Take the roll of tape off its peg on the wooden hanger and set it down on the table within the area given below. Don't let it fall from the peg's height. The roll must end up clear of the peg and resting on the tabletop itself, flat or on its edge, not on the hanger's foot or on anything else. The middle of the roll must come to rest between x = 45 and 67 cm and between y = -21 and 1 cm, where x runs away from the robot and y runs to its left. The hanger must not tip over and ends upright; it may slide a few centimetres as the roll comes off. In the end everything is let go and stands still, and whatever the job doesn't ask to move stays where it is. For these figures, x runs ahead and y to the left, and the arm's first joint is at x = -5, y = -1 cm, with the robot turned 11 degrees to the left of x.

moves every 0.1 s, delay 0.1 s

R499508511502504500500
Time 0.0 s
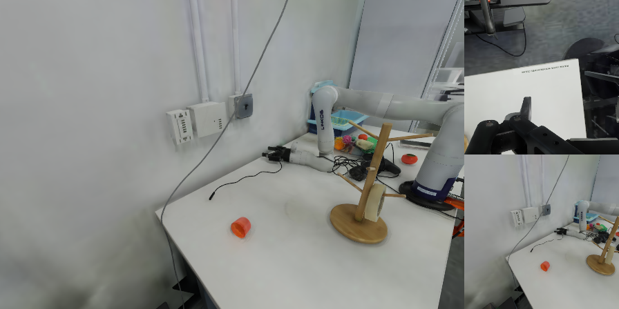C527 R568538276494597476416482449087e671449229

R497516521505508500500
R496525533508512500500
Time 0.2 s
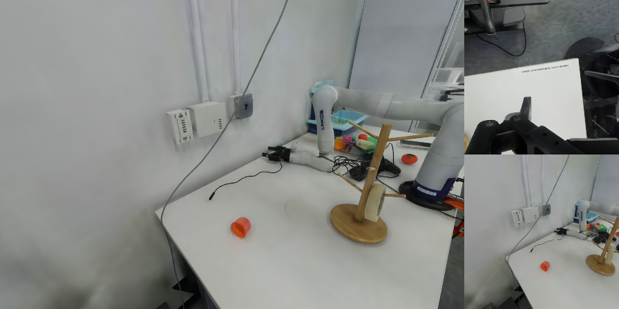C527 R567539277493597477416482450087e671449229

R496530540510515500500
R496528537510515499500
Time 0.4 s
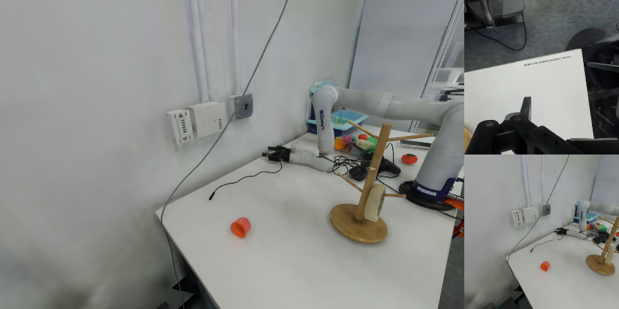C527 R567542282491598480413483454087e669449230

R496527537512517499500
R496527538514520498500
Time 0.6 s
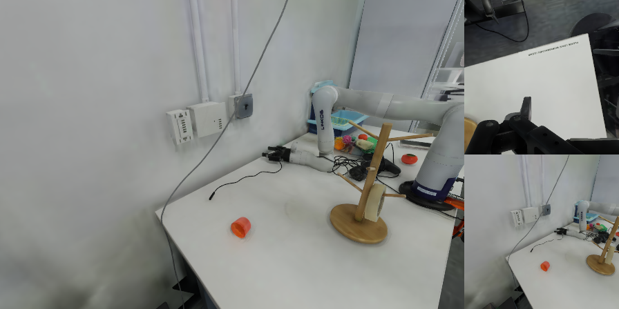C527 R566547287490598485410485460087e667448231

R496525536515522498500
R497524534515522498500
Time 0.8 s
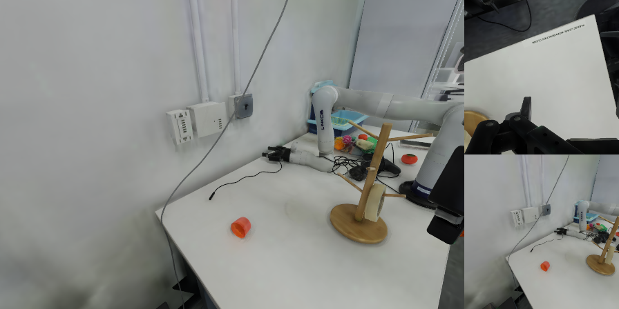C527 R565551293489599493406487468087e665448231

R499520530515523497500
R500518528516523497500
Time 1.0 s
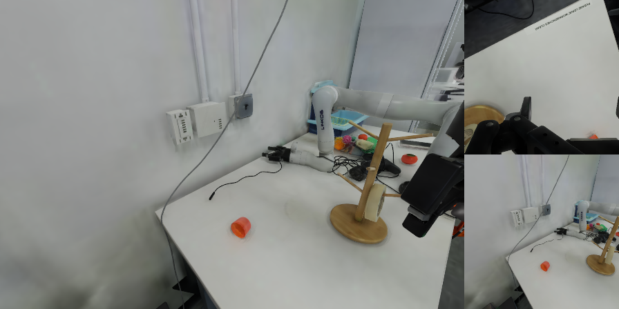C527 R565554297490599501403491478087e663448232

R501515526516523497500
R503514525516522497500
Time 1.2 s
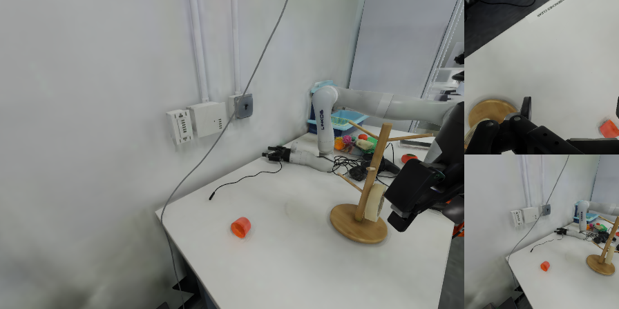C527 R565558302493599512401495492087e660448232

R505513525516522496500
R507514526516522496500
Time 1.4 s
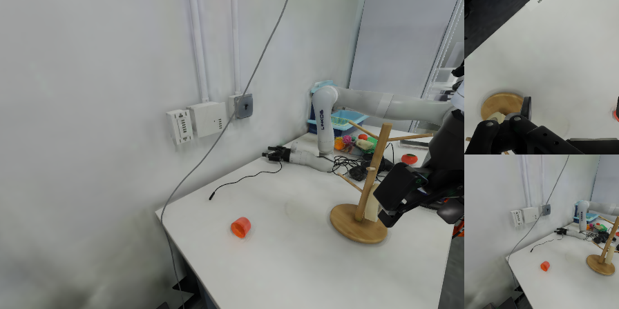C527 R565560305498598521400497502087e658448232

R509516530516522495500
R511518533516521495500
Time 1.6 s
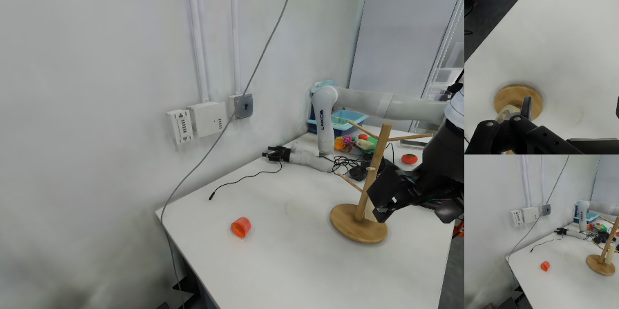C527 R567561308502596527401499510087e656448232

R512521538515521494500
R511523540514520494500
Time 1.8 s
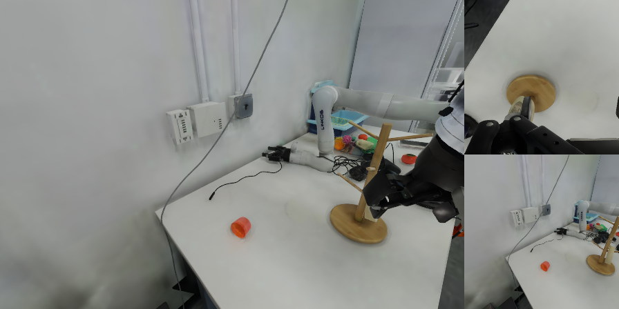C527 R570565314511593536403502523087e652448234

R506518532510515496500
R506518532508514495500
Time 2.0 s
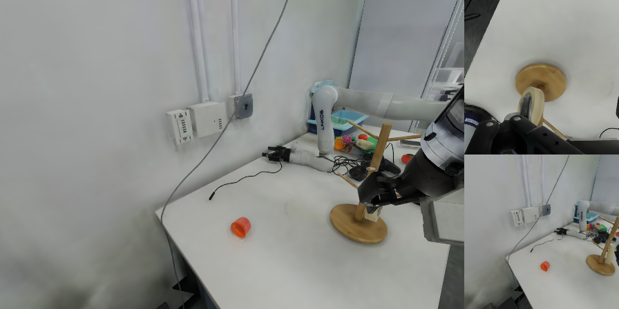C527 R572568318515590540405502530087e650449238

R508518535509514494500
R508517533509513493500
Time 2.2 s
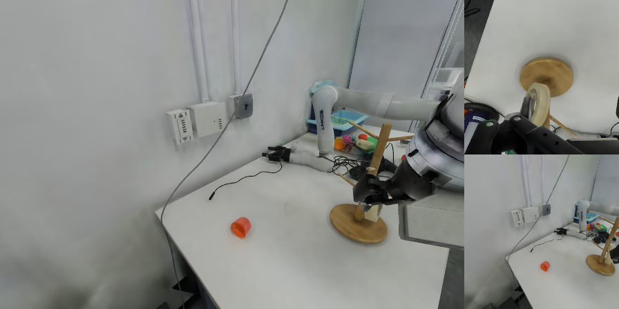C527 R574571322520588543407503536087e648449243

R509520535509514493500
R510523537508514493500
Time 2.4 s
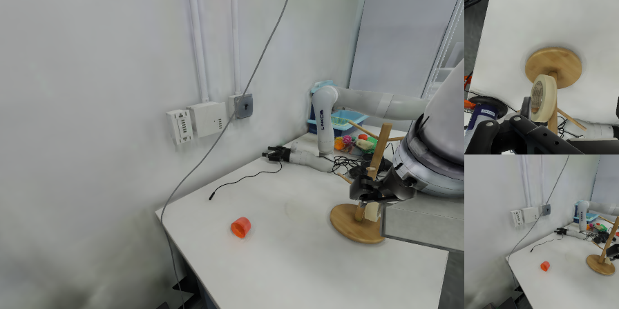C527 R577574328528584547410505544087e645450251

R510524538508514493500
R511526539508513492500
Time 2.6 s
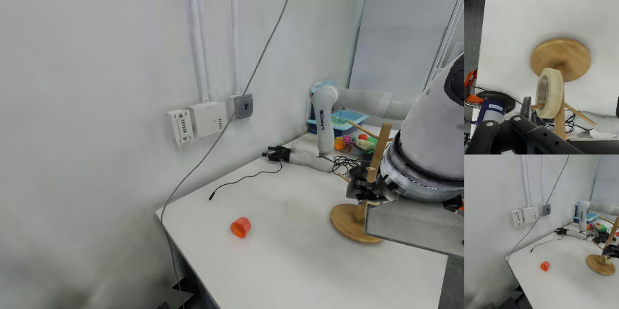C527 R580577332534581548414507550087e643452258

R511526538507513492500
R510525534507511493500
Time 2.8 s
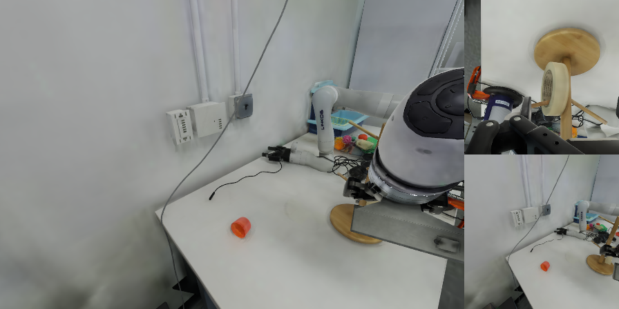C527 R582580336539578549416508554087e641453264

R507522529506510494500
R502514520504507496500
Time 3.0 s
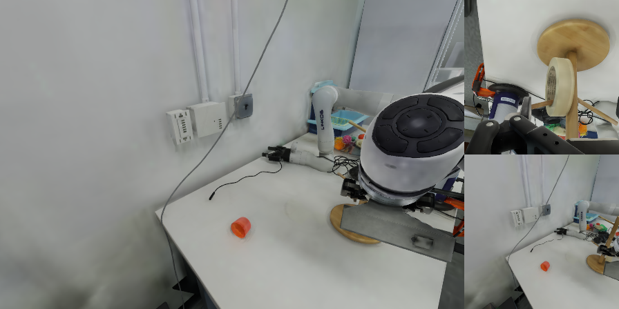C527 R585585342546575548421509560087e639457272

R501510516504505496500
R502507515504504496500
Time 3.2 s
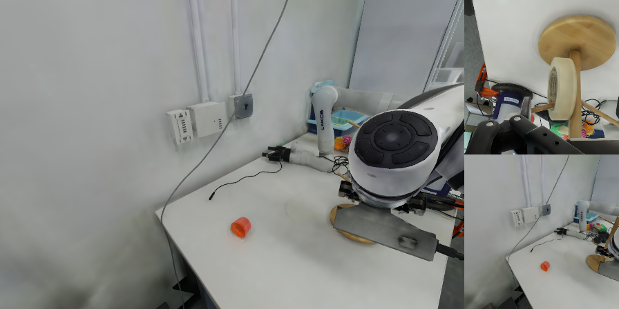C527 R586587344548574547423510563087e637459276

R503506514504504496500
R503506513504504497500
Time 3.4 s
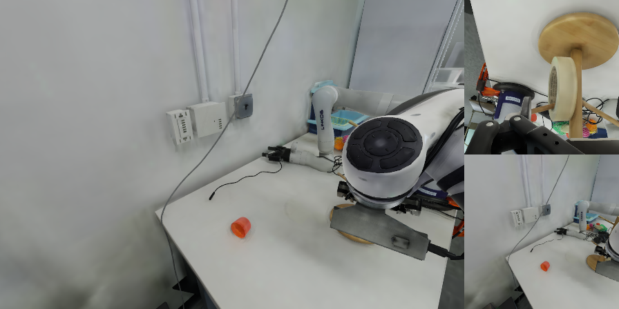C527 R587588345550573548424511564087e636460278

R502506512504504497500
R502506511503503497500
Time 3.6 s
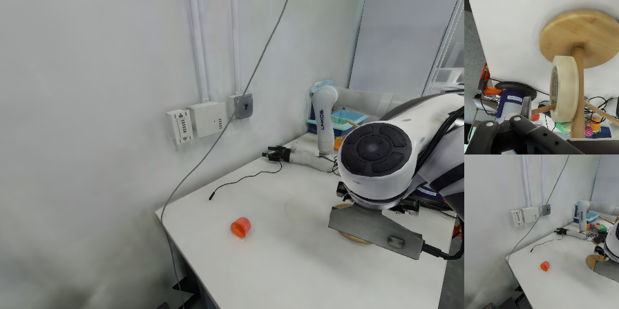C527 R587589346552571547425511565087e636461279

R502505511503503497500
R502505511503503497500
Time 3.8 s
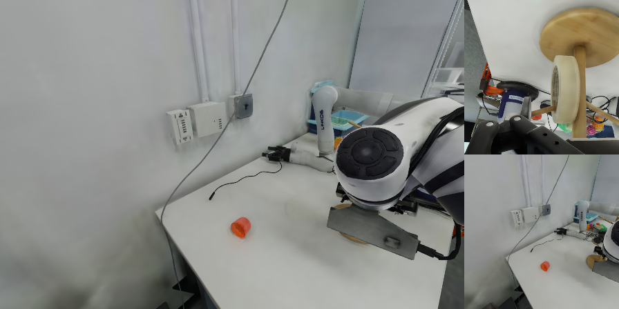C527 R588590347553571547426511567087e635462281

R501503510503502497500
R500501508503501498500
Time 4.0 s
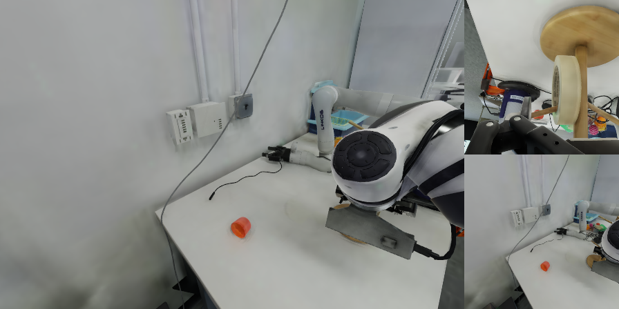C527 R589591348554570547427511568087e634463282

R498500506502501498500
R498498506
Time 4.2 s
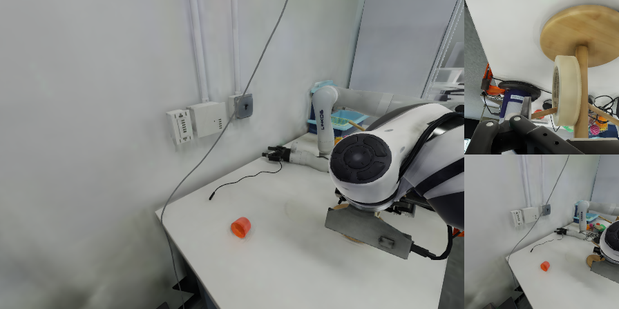C527 R589591348555570546428512568087e634464282

R498498505
R499498505
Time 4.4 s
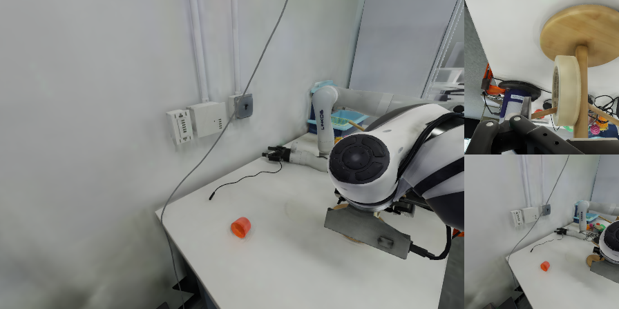C527 R589591349555569546428512568087e634464283

R499499504
R499499503
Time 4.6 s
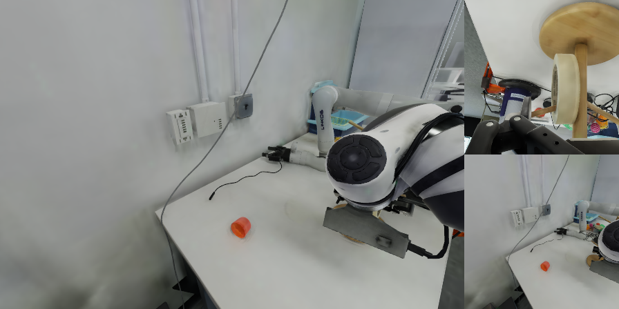C527 R589591349556568547428512569087e633464283

hold
hold
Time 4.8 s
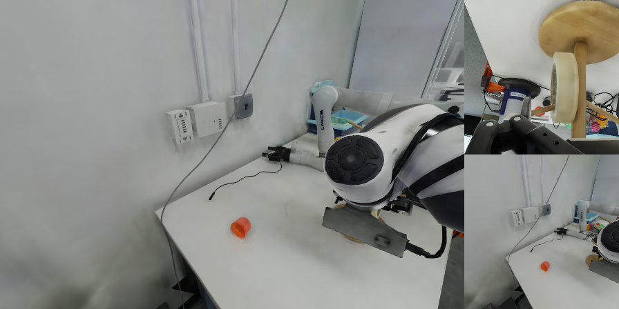C527 R589591350556568547428512569087e633465283

hold
hold
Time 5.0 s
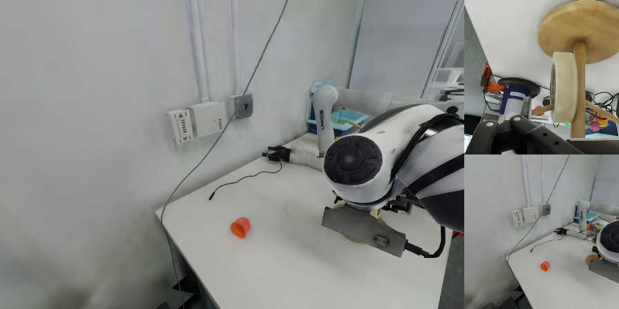C527 R589591350556568547428512569087e633465283

hold
R506506503
R511511507
R516517510
R516520511
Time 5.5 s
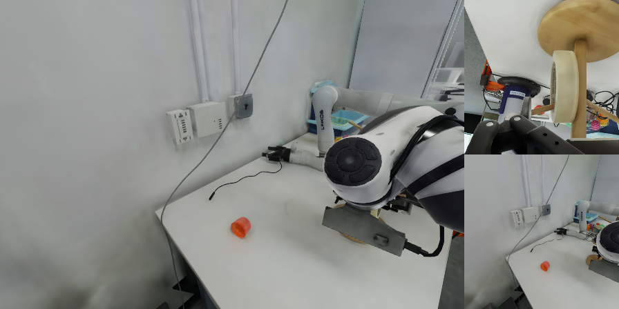C527 R591592352557567548429512569087e633466284

R514520509
R511518507
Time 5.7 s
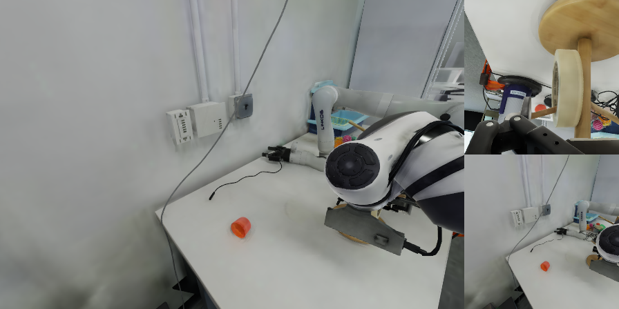C527 R594595354558566548429512569087e633467286

R508514504499499503500
R506512503499499503500
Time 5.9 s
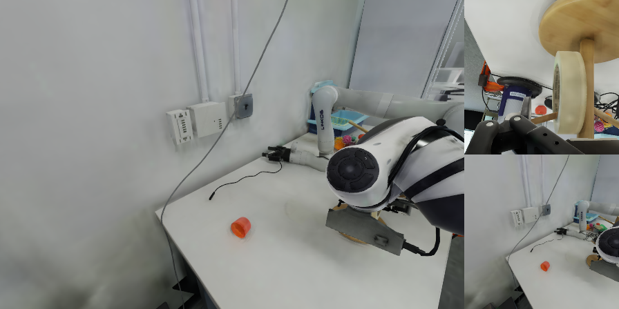C527 R595597355558566548429513569087e632468287

R505511502499499503500
R506511502498499503500
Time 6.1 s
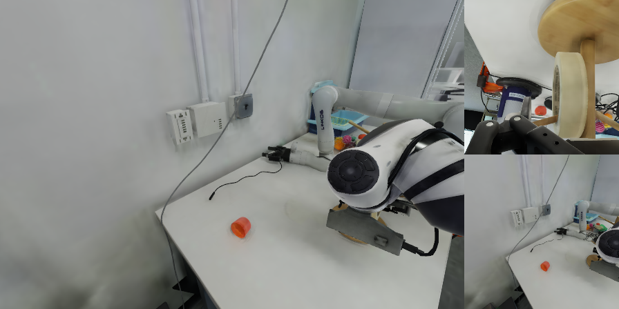C527 R596598356558566548429512570087e632468288

R506511502498499503500
R506511502498499503500
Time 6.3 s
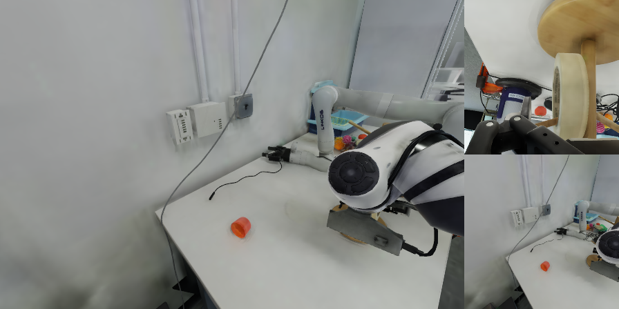C527 R596599357558566548429512569087e632468288

R506510501498499503500
R504508500498499503460
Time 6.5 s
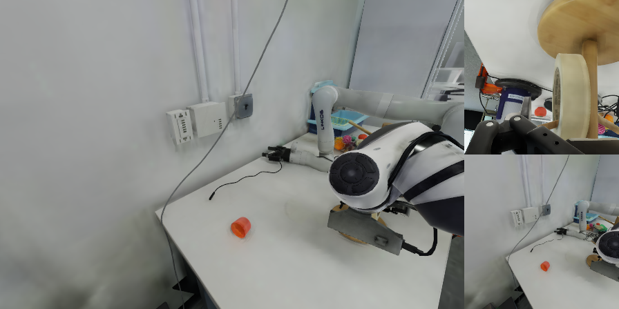C527 R597600357558566548429513569087e632469289

R502507498499500503460
R501505498499499503460
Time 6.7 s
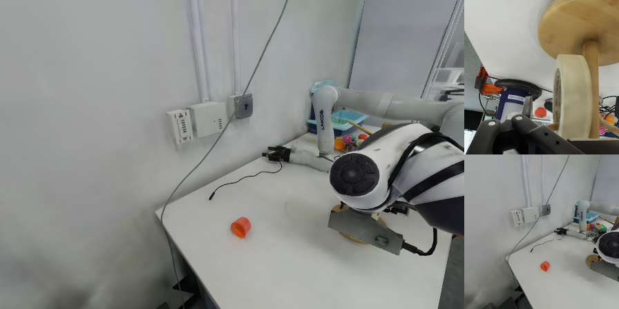C527 R598600358558566548429513570075e633469289

R500505497499499503460
R500504497498499503460
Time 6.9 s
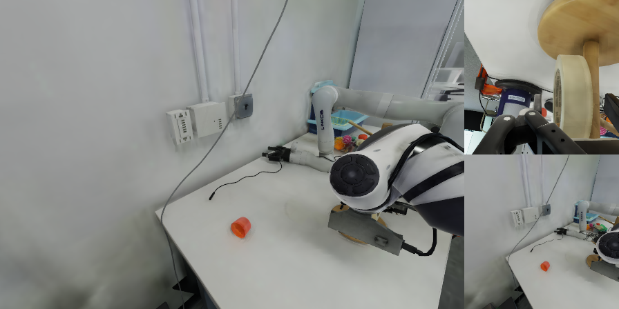C527 R598600358558566548429512570062e633469289

R500504497498499503460
R502503498499499503460
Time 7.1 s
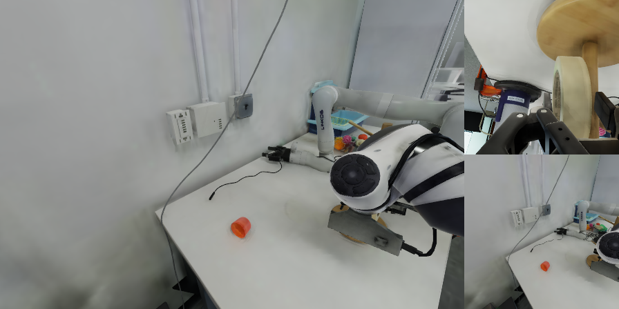C527 R597601357557567548429512569040e633469289

R502501498499500502461
R502499498500500501470
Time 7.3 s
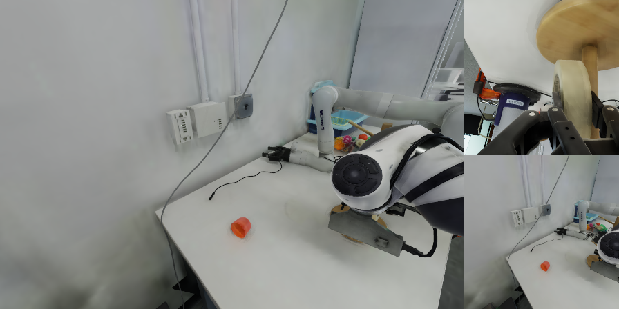C527 R597602357557567547429512569030e633469289

R501498498500500500472
R501498498500500500472
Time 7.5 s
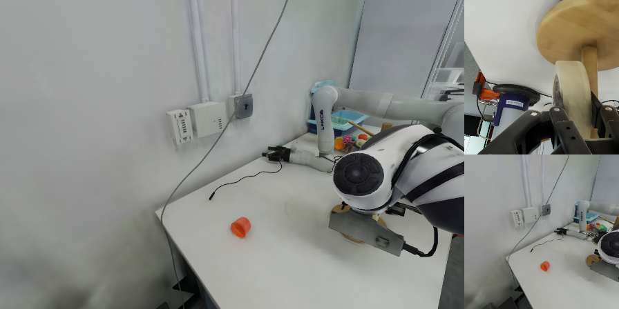C527 R598602357556568547428511569028e633469289

R501498498500500500472
R501498498
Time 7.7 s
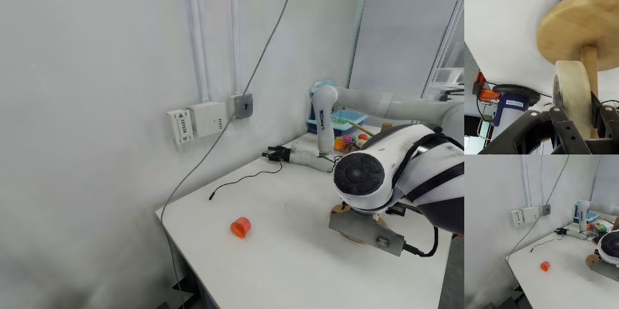C527 R598602357556568547428511569028e633469289

R501498499
hold
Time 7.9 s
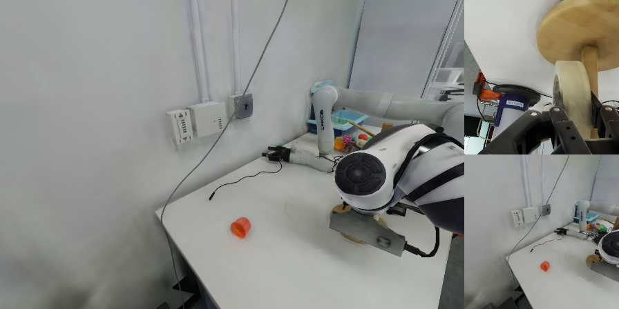C527 R598602357556568547428511569028e634469289

hold
hold
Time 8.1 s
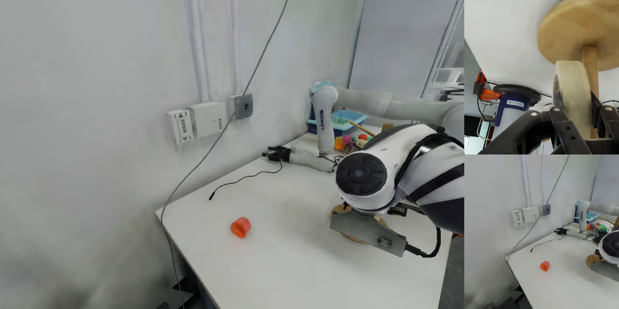C527 R598602357556568547428511569028e634468289

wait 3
R500494499
R501489498
R507482492
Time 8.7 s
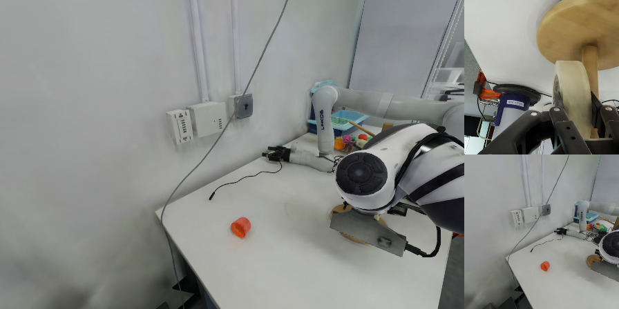C527 R598601357556568548428511569028e634468288

R513476486
R522475477
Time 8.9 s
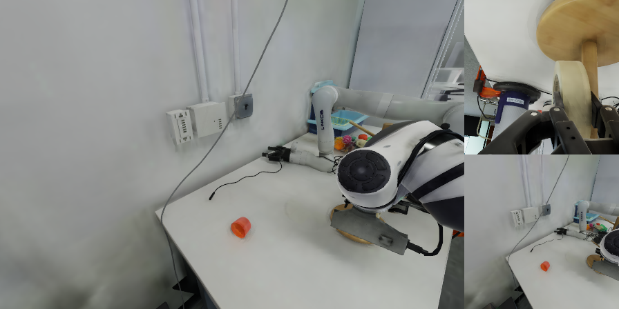C527 R598599357556567548428510569028e635467287

R528475470
R533479465
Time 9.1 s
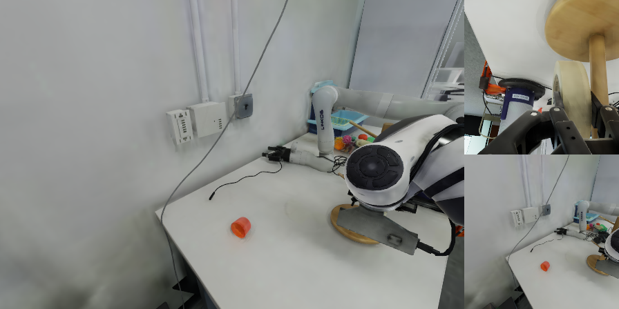C527 R602595353556567548429510570028e637463282

R536482462
R530486468
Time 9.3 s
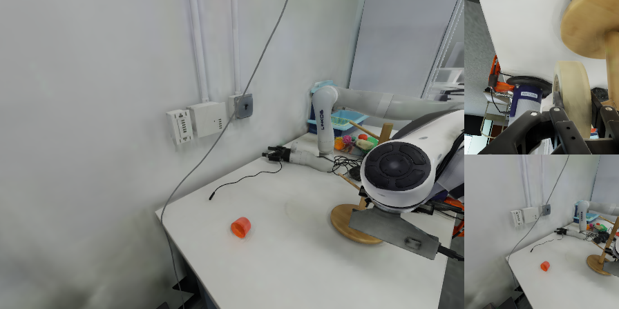C527 R607593348556567548429510569028e639459277

R531489473498496500490
R532491478498494502490
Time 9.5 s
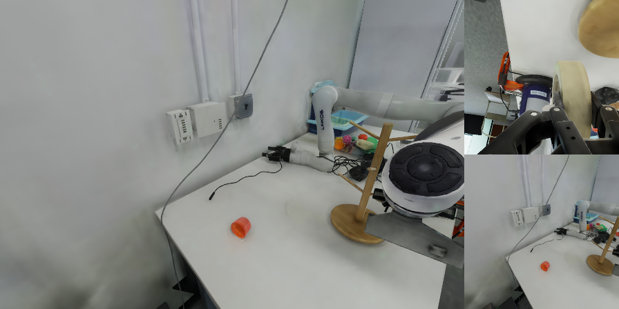C527 R611592344556567548428511569028e641456272

R538493490497488503490
R544493503496483504490
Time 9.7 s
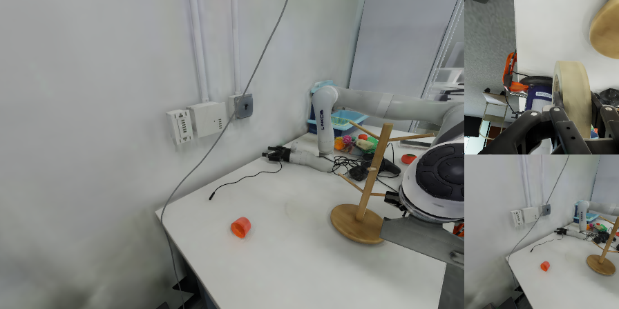C527 R614592341554569549427510567028e643454268

R538492510497483503490
R537491517496481503490
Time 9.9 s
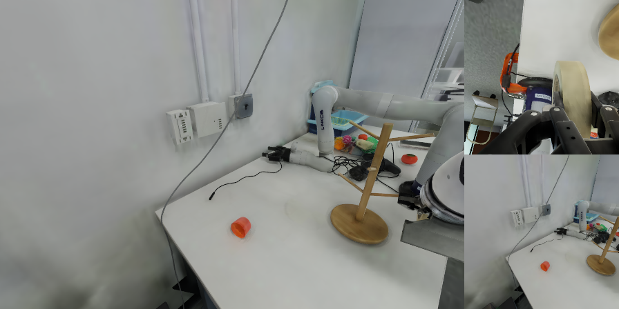C527 R620592341548571551422509562028e646452263

R533492522496477503490
R529493526495474504490
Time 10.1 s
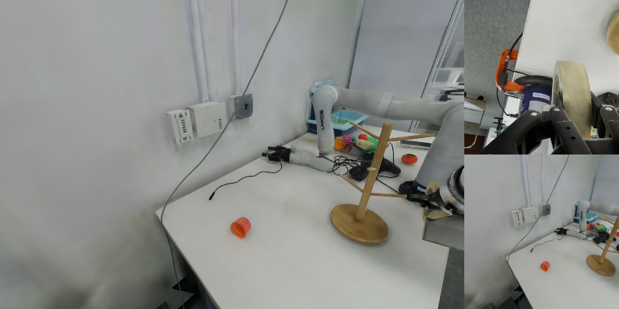C527 R627592344540573555415508552028e650450259

R528495528494473503490
R521496530493473503490
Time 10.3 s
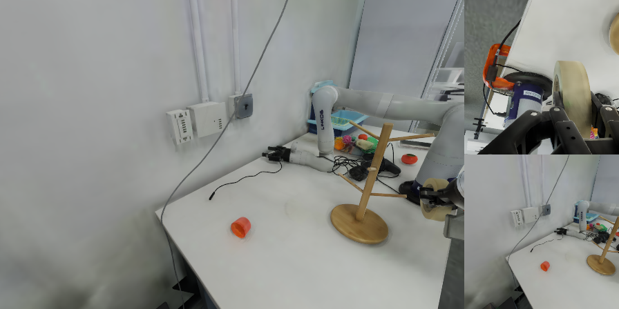C527 R632592348531576557409506540028e653449258

R515498532493473503490
R510500541494474503490
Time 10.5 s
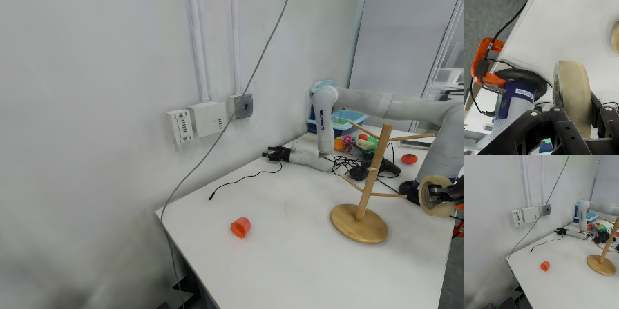C527 R635592350524578558405506531028e655449258

R507504550494475502490
R504508548495480501490
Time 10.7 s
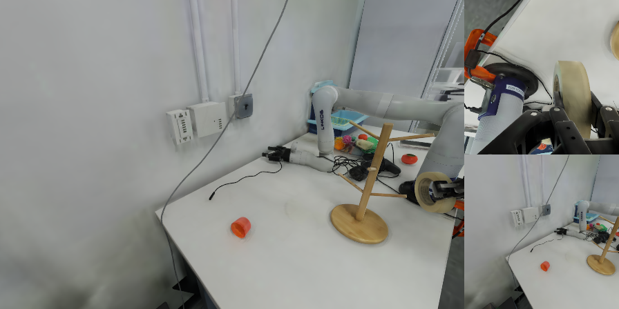C527 R637590353515580558402504519028e657449260

R496516551495481501490
R489521553495480501490
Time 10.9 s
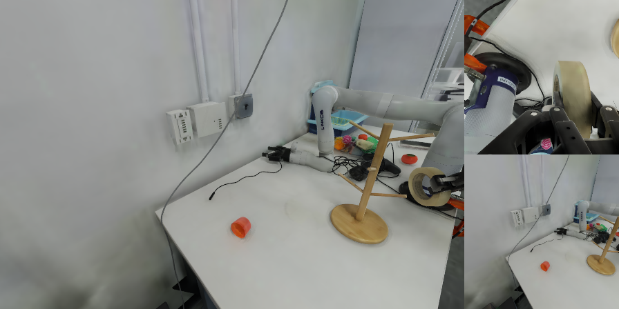C527 R639591360508581558400504508028e659451266

R486522551496480502490
R481526552496480502490
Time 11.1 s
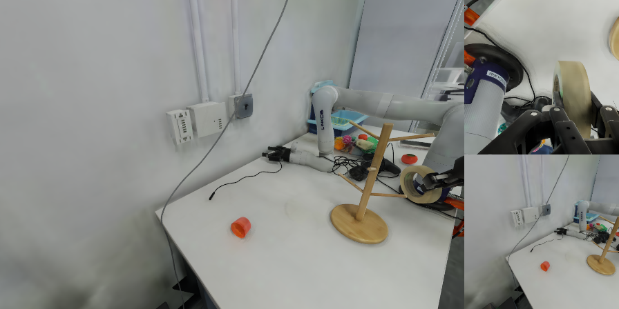C527 R637592366502582557400504498028e660453273

R477528552496480503490
R474527548497482503490
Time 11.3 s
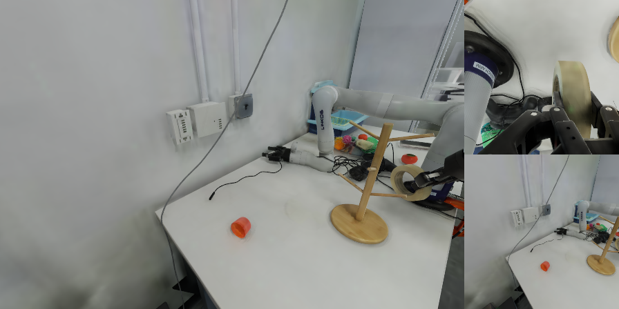C527 R636594370498583555401504490028e661456278

R473529544498483503490
R476530539498485503490
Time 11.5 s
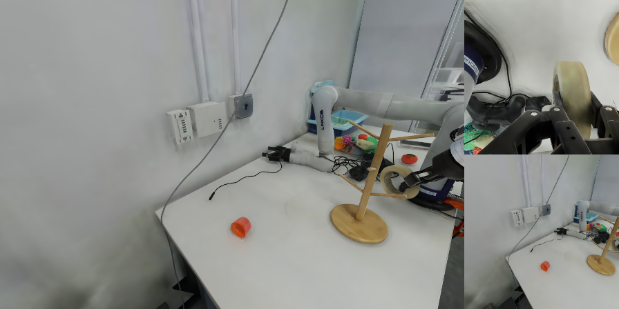C527 R633597375493584554402503482028e663459285

R479529534498487502490
R482526530498488502490
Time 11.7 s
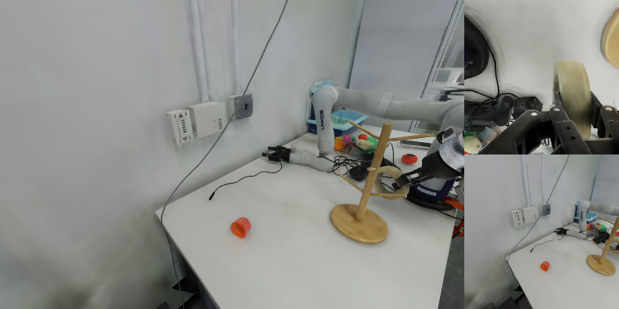C527 R630601379489584553403502476028e664463290

R486519524499491501490
R490517520499493501490
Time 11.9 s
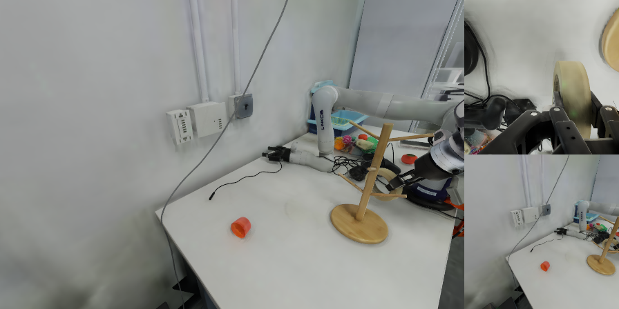C527 R628604381486585551404501472028e665466295

R493516516500494501490
R494515514500495501490
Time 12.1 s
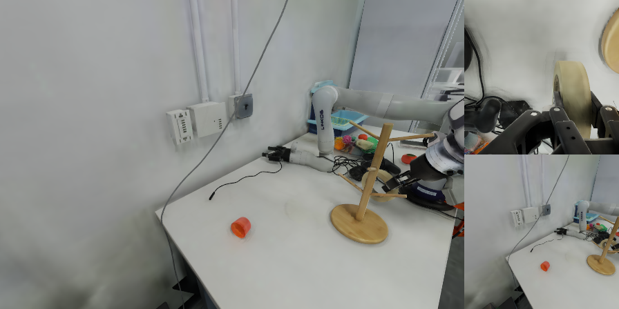C527 R627606382484585551405500470028e666468297

R495515513500496500490
R496514513501496500490
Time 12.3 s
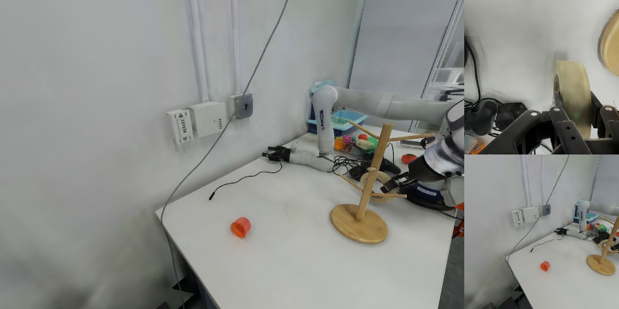C527 R627608383483585550405500469028e667470299

R496514513501496500490e511516514
R497514513501497500490
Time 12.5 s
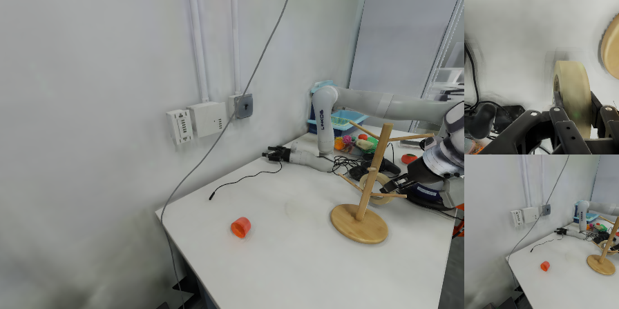C527 R627609383483585549405499468028e668471299

R499513514
R499511514
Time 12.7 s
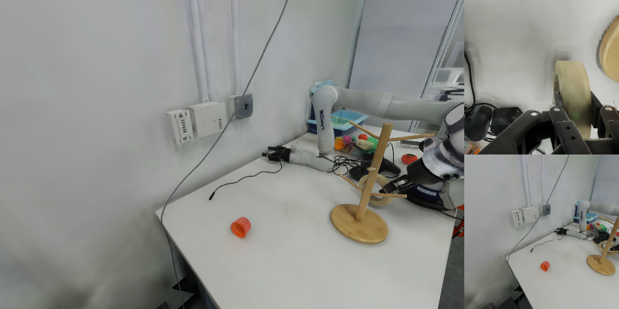C527 R627610382482586548406499467028e669472300

R497508514
R497505514
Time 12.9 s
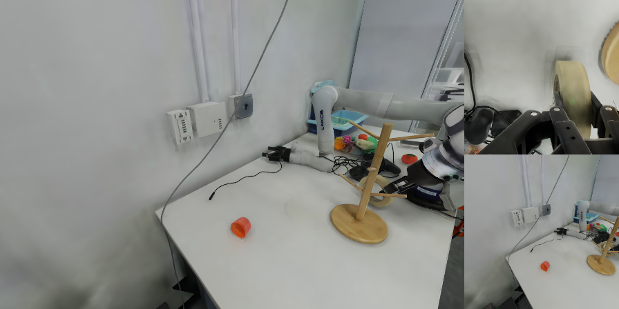C527 R627611382482586548406499467028e669472301

R497504514503499499490
R498504514503499499490
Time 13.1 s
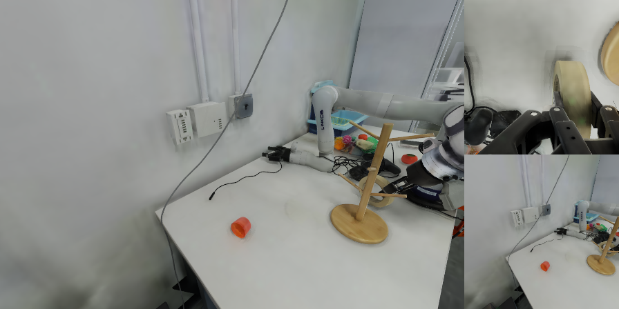C527 R627611383482585549406499466028e670473301

R498505512
R499505508
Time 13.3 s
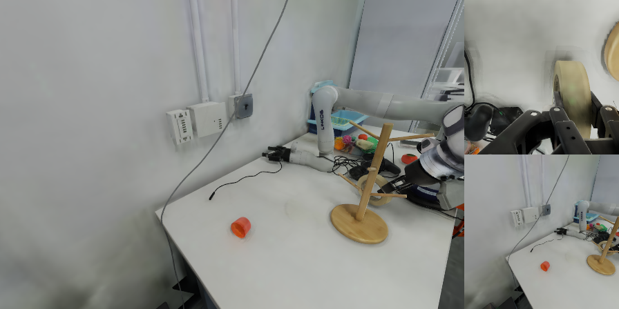C527 R626611385482585550406500466028e670473302

R499503504
R500501501
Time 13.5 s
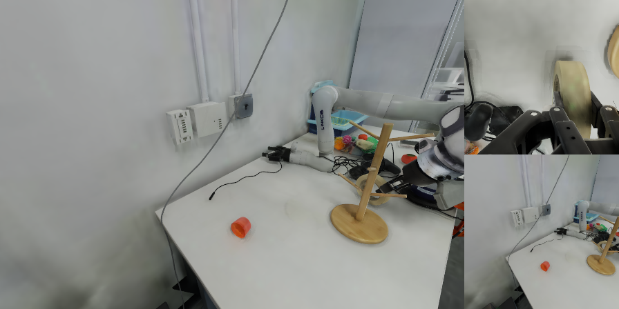C527 R626612386482585550406500466028e670474303

R500501500
hold
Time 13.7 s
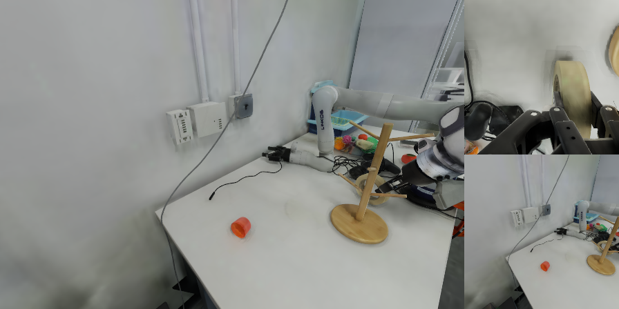C527 R626612386482584550406500466028e670474303

hold
R500501499500500500540
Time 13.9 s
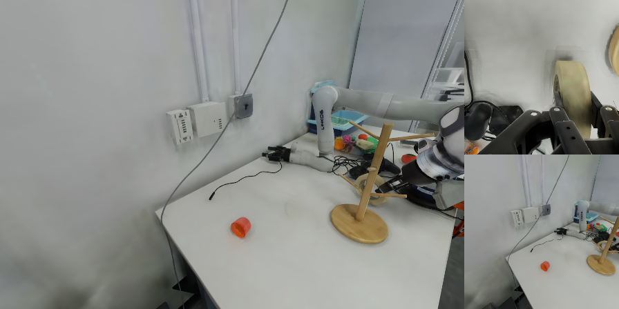C527 R626612386482584550406500466028e670474303

R500501499500500500540
R500500499500500500540
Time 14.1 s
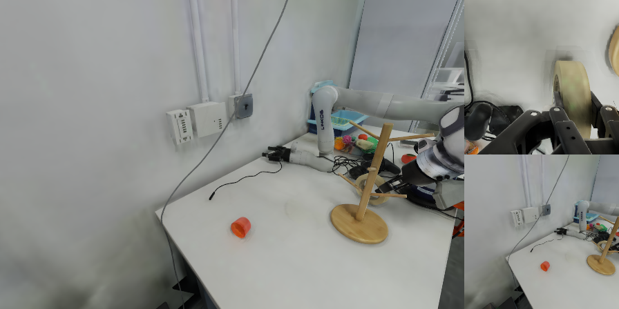C527 R626612386482584550406500466032e670474303

R500500498500500500540
R502490494500500500540
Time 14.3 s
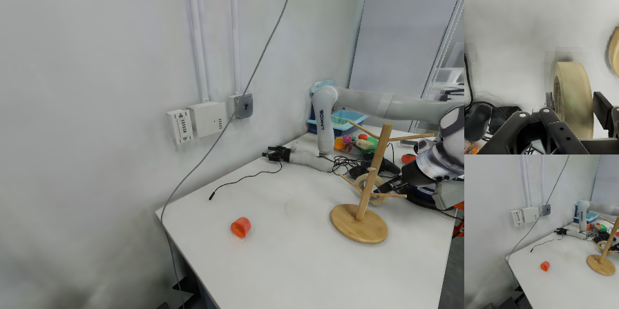C527 R626613386482585550406500466053e670475303

R504481490500500500534
R507465483500500500526
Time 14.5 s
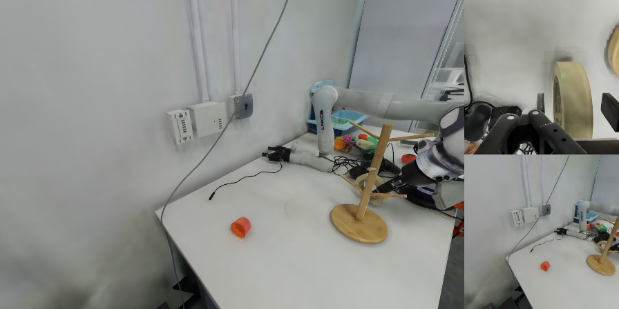C527 R626612386482584550406500466070e671474303

R510450475499500499517
R512441470499500499509
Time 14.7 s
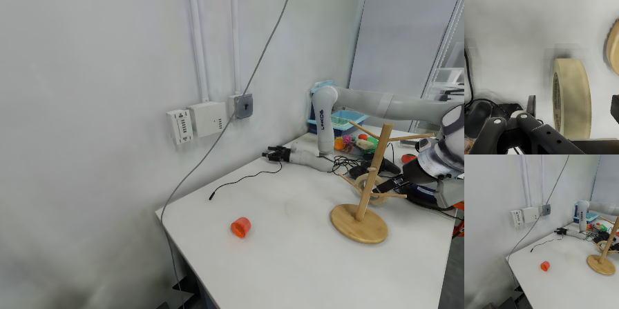C527 R626609386481584550406499466082e670473301

R513437469e488454444
R511452474e490464455
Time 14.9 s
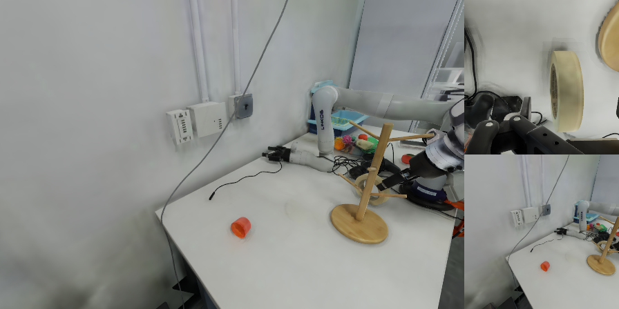C527 R627602383480585550406499465087e670468296

R510469479
R509485482
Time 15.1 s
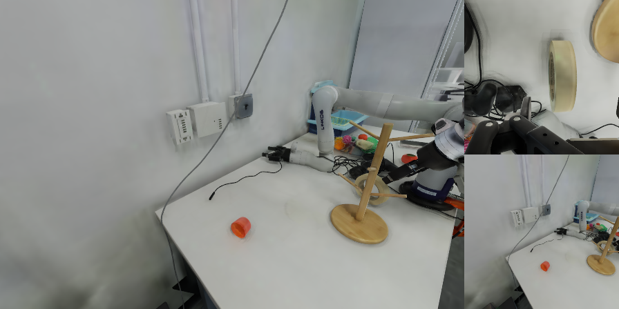C527 R627595381481584550406499465087e669464291

R507493486
R506496488
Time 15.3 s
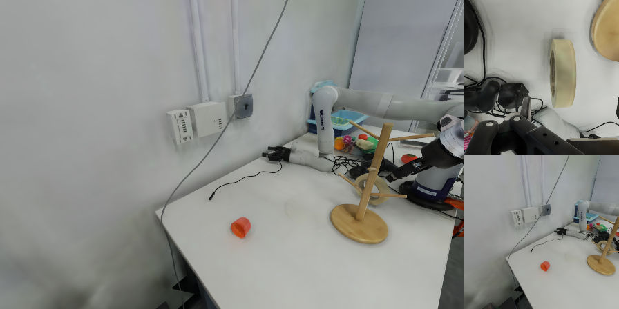C527 R628593380481584551406500465087e668462289

R505495490
R504494492
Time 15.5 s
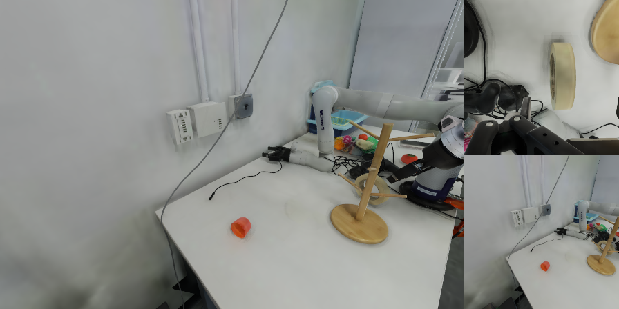C527 R629594378482585550406500466087e668461288

R503494495
R501495497
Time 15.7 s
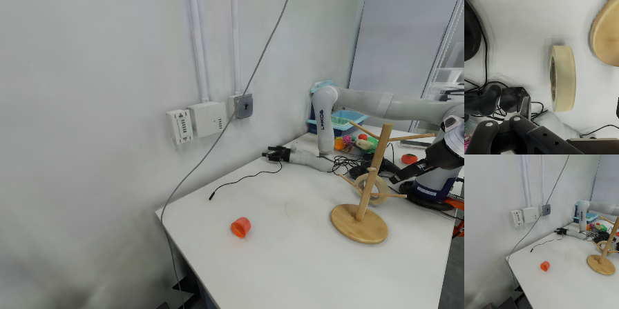C527 R629593377482585550406500466087e668461287

R499498499
hold
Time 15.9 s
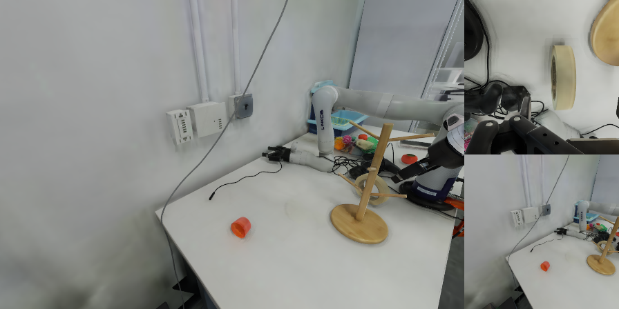C527 R630592377482585550406500466087e668460286

R498501501
R498502501
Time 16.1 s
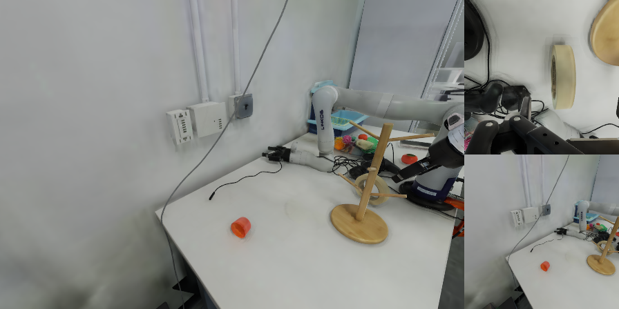C527 R630592377482585550406500466087e667460286

R498502501
R499502501
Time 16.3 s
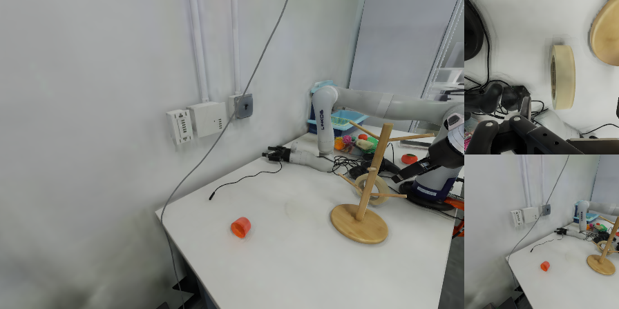C527 R629592377482585550406500466087e667460286

R499502501
R500502502
R500502502
R500502502
R499501501
R499501501
R499501501
R499501502
R499501502
R499501502
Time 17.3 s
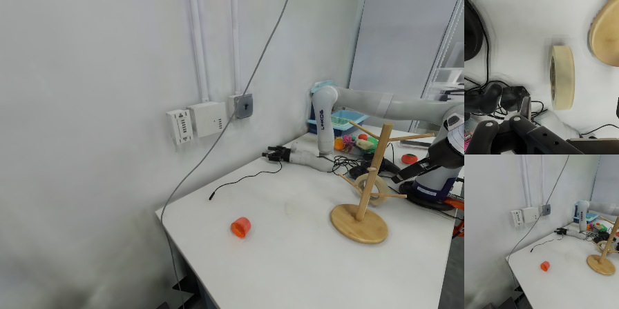C527 R629592377482585550406500466087e667460286

hold
hold
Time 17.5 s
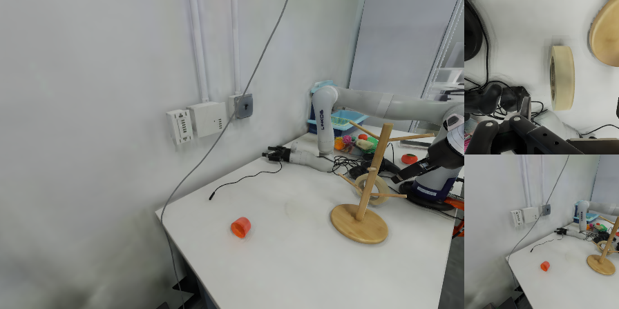C527 R629592377482585550406500465087e667460286

hold
hold
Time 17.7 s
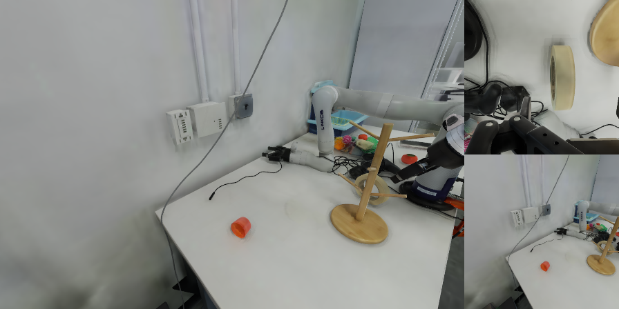C527 R629592377482585550406500466087e667460287

done
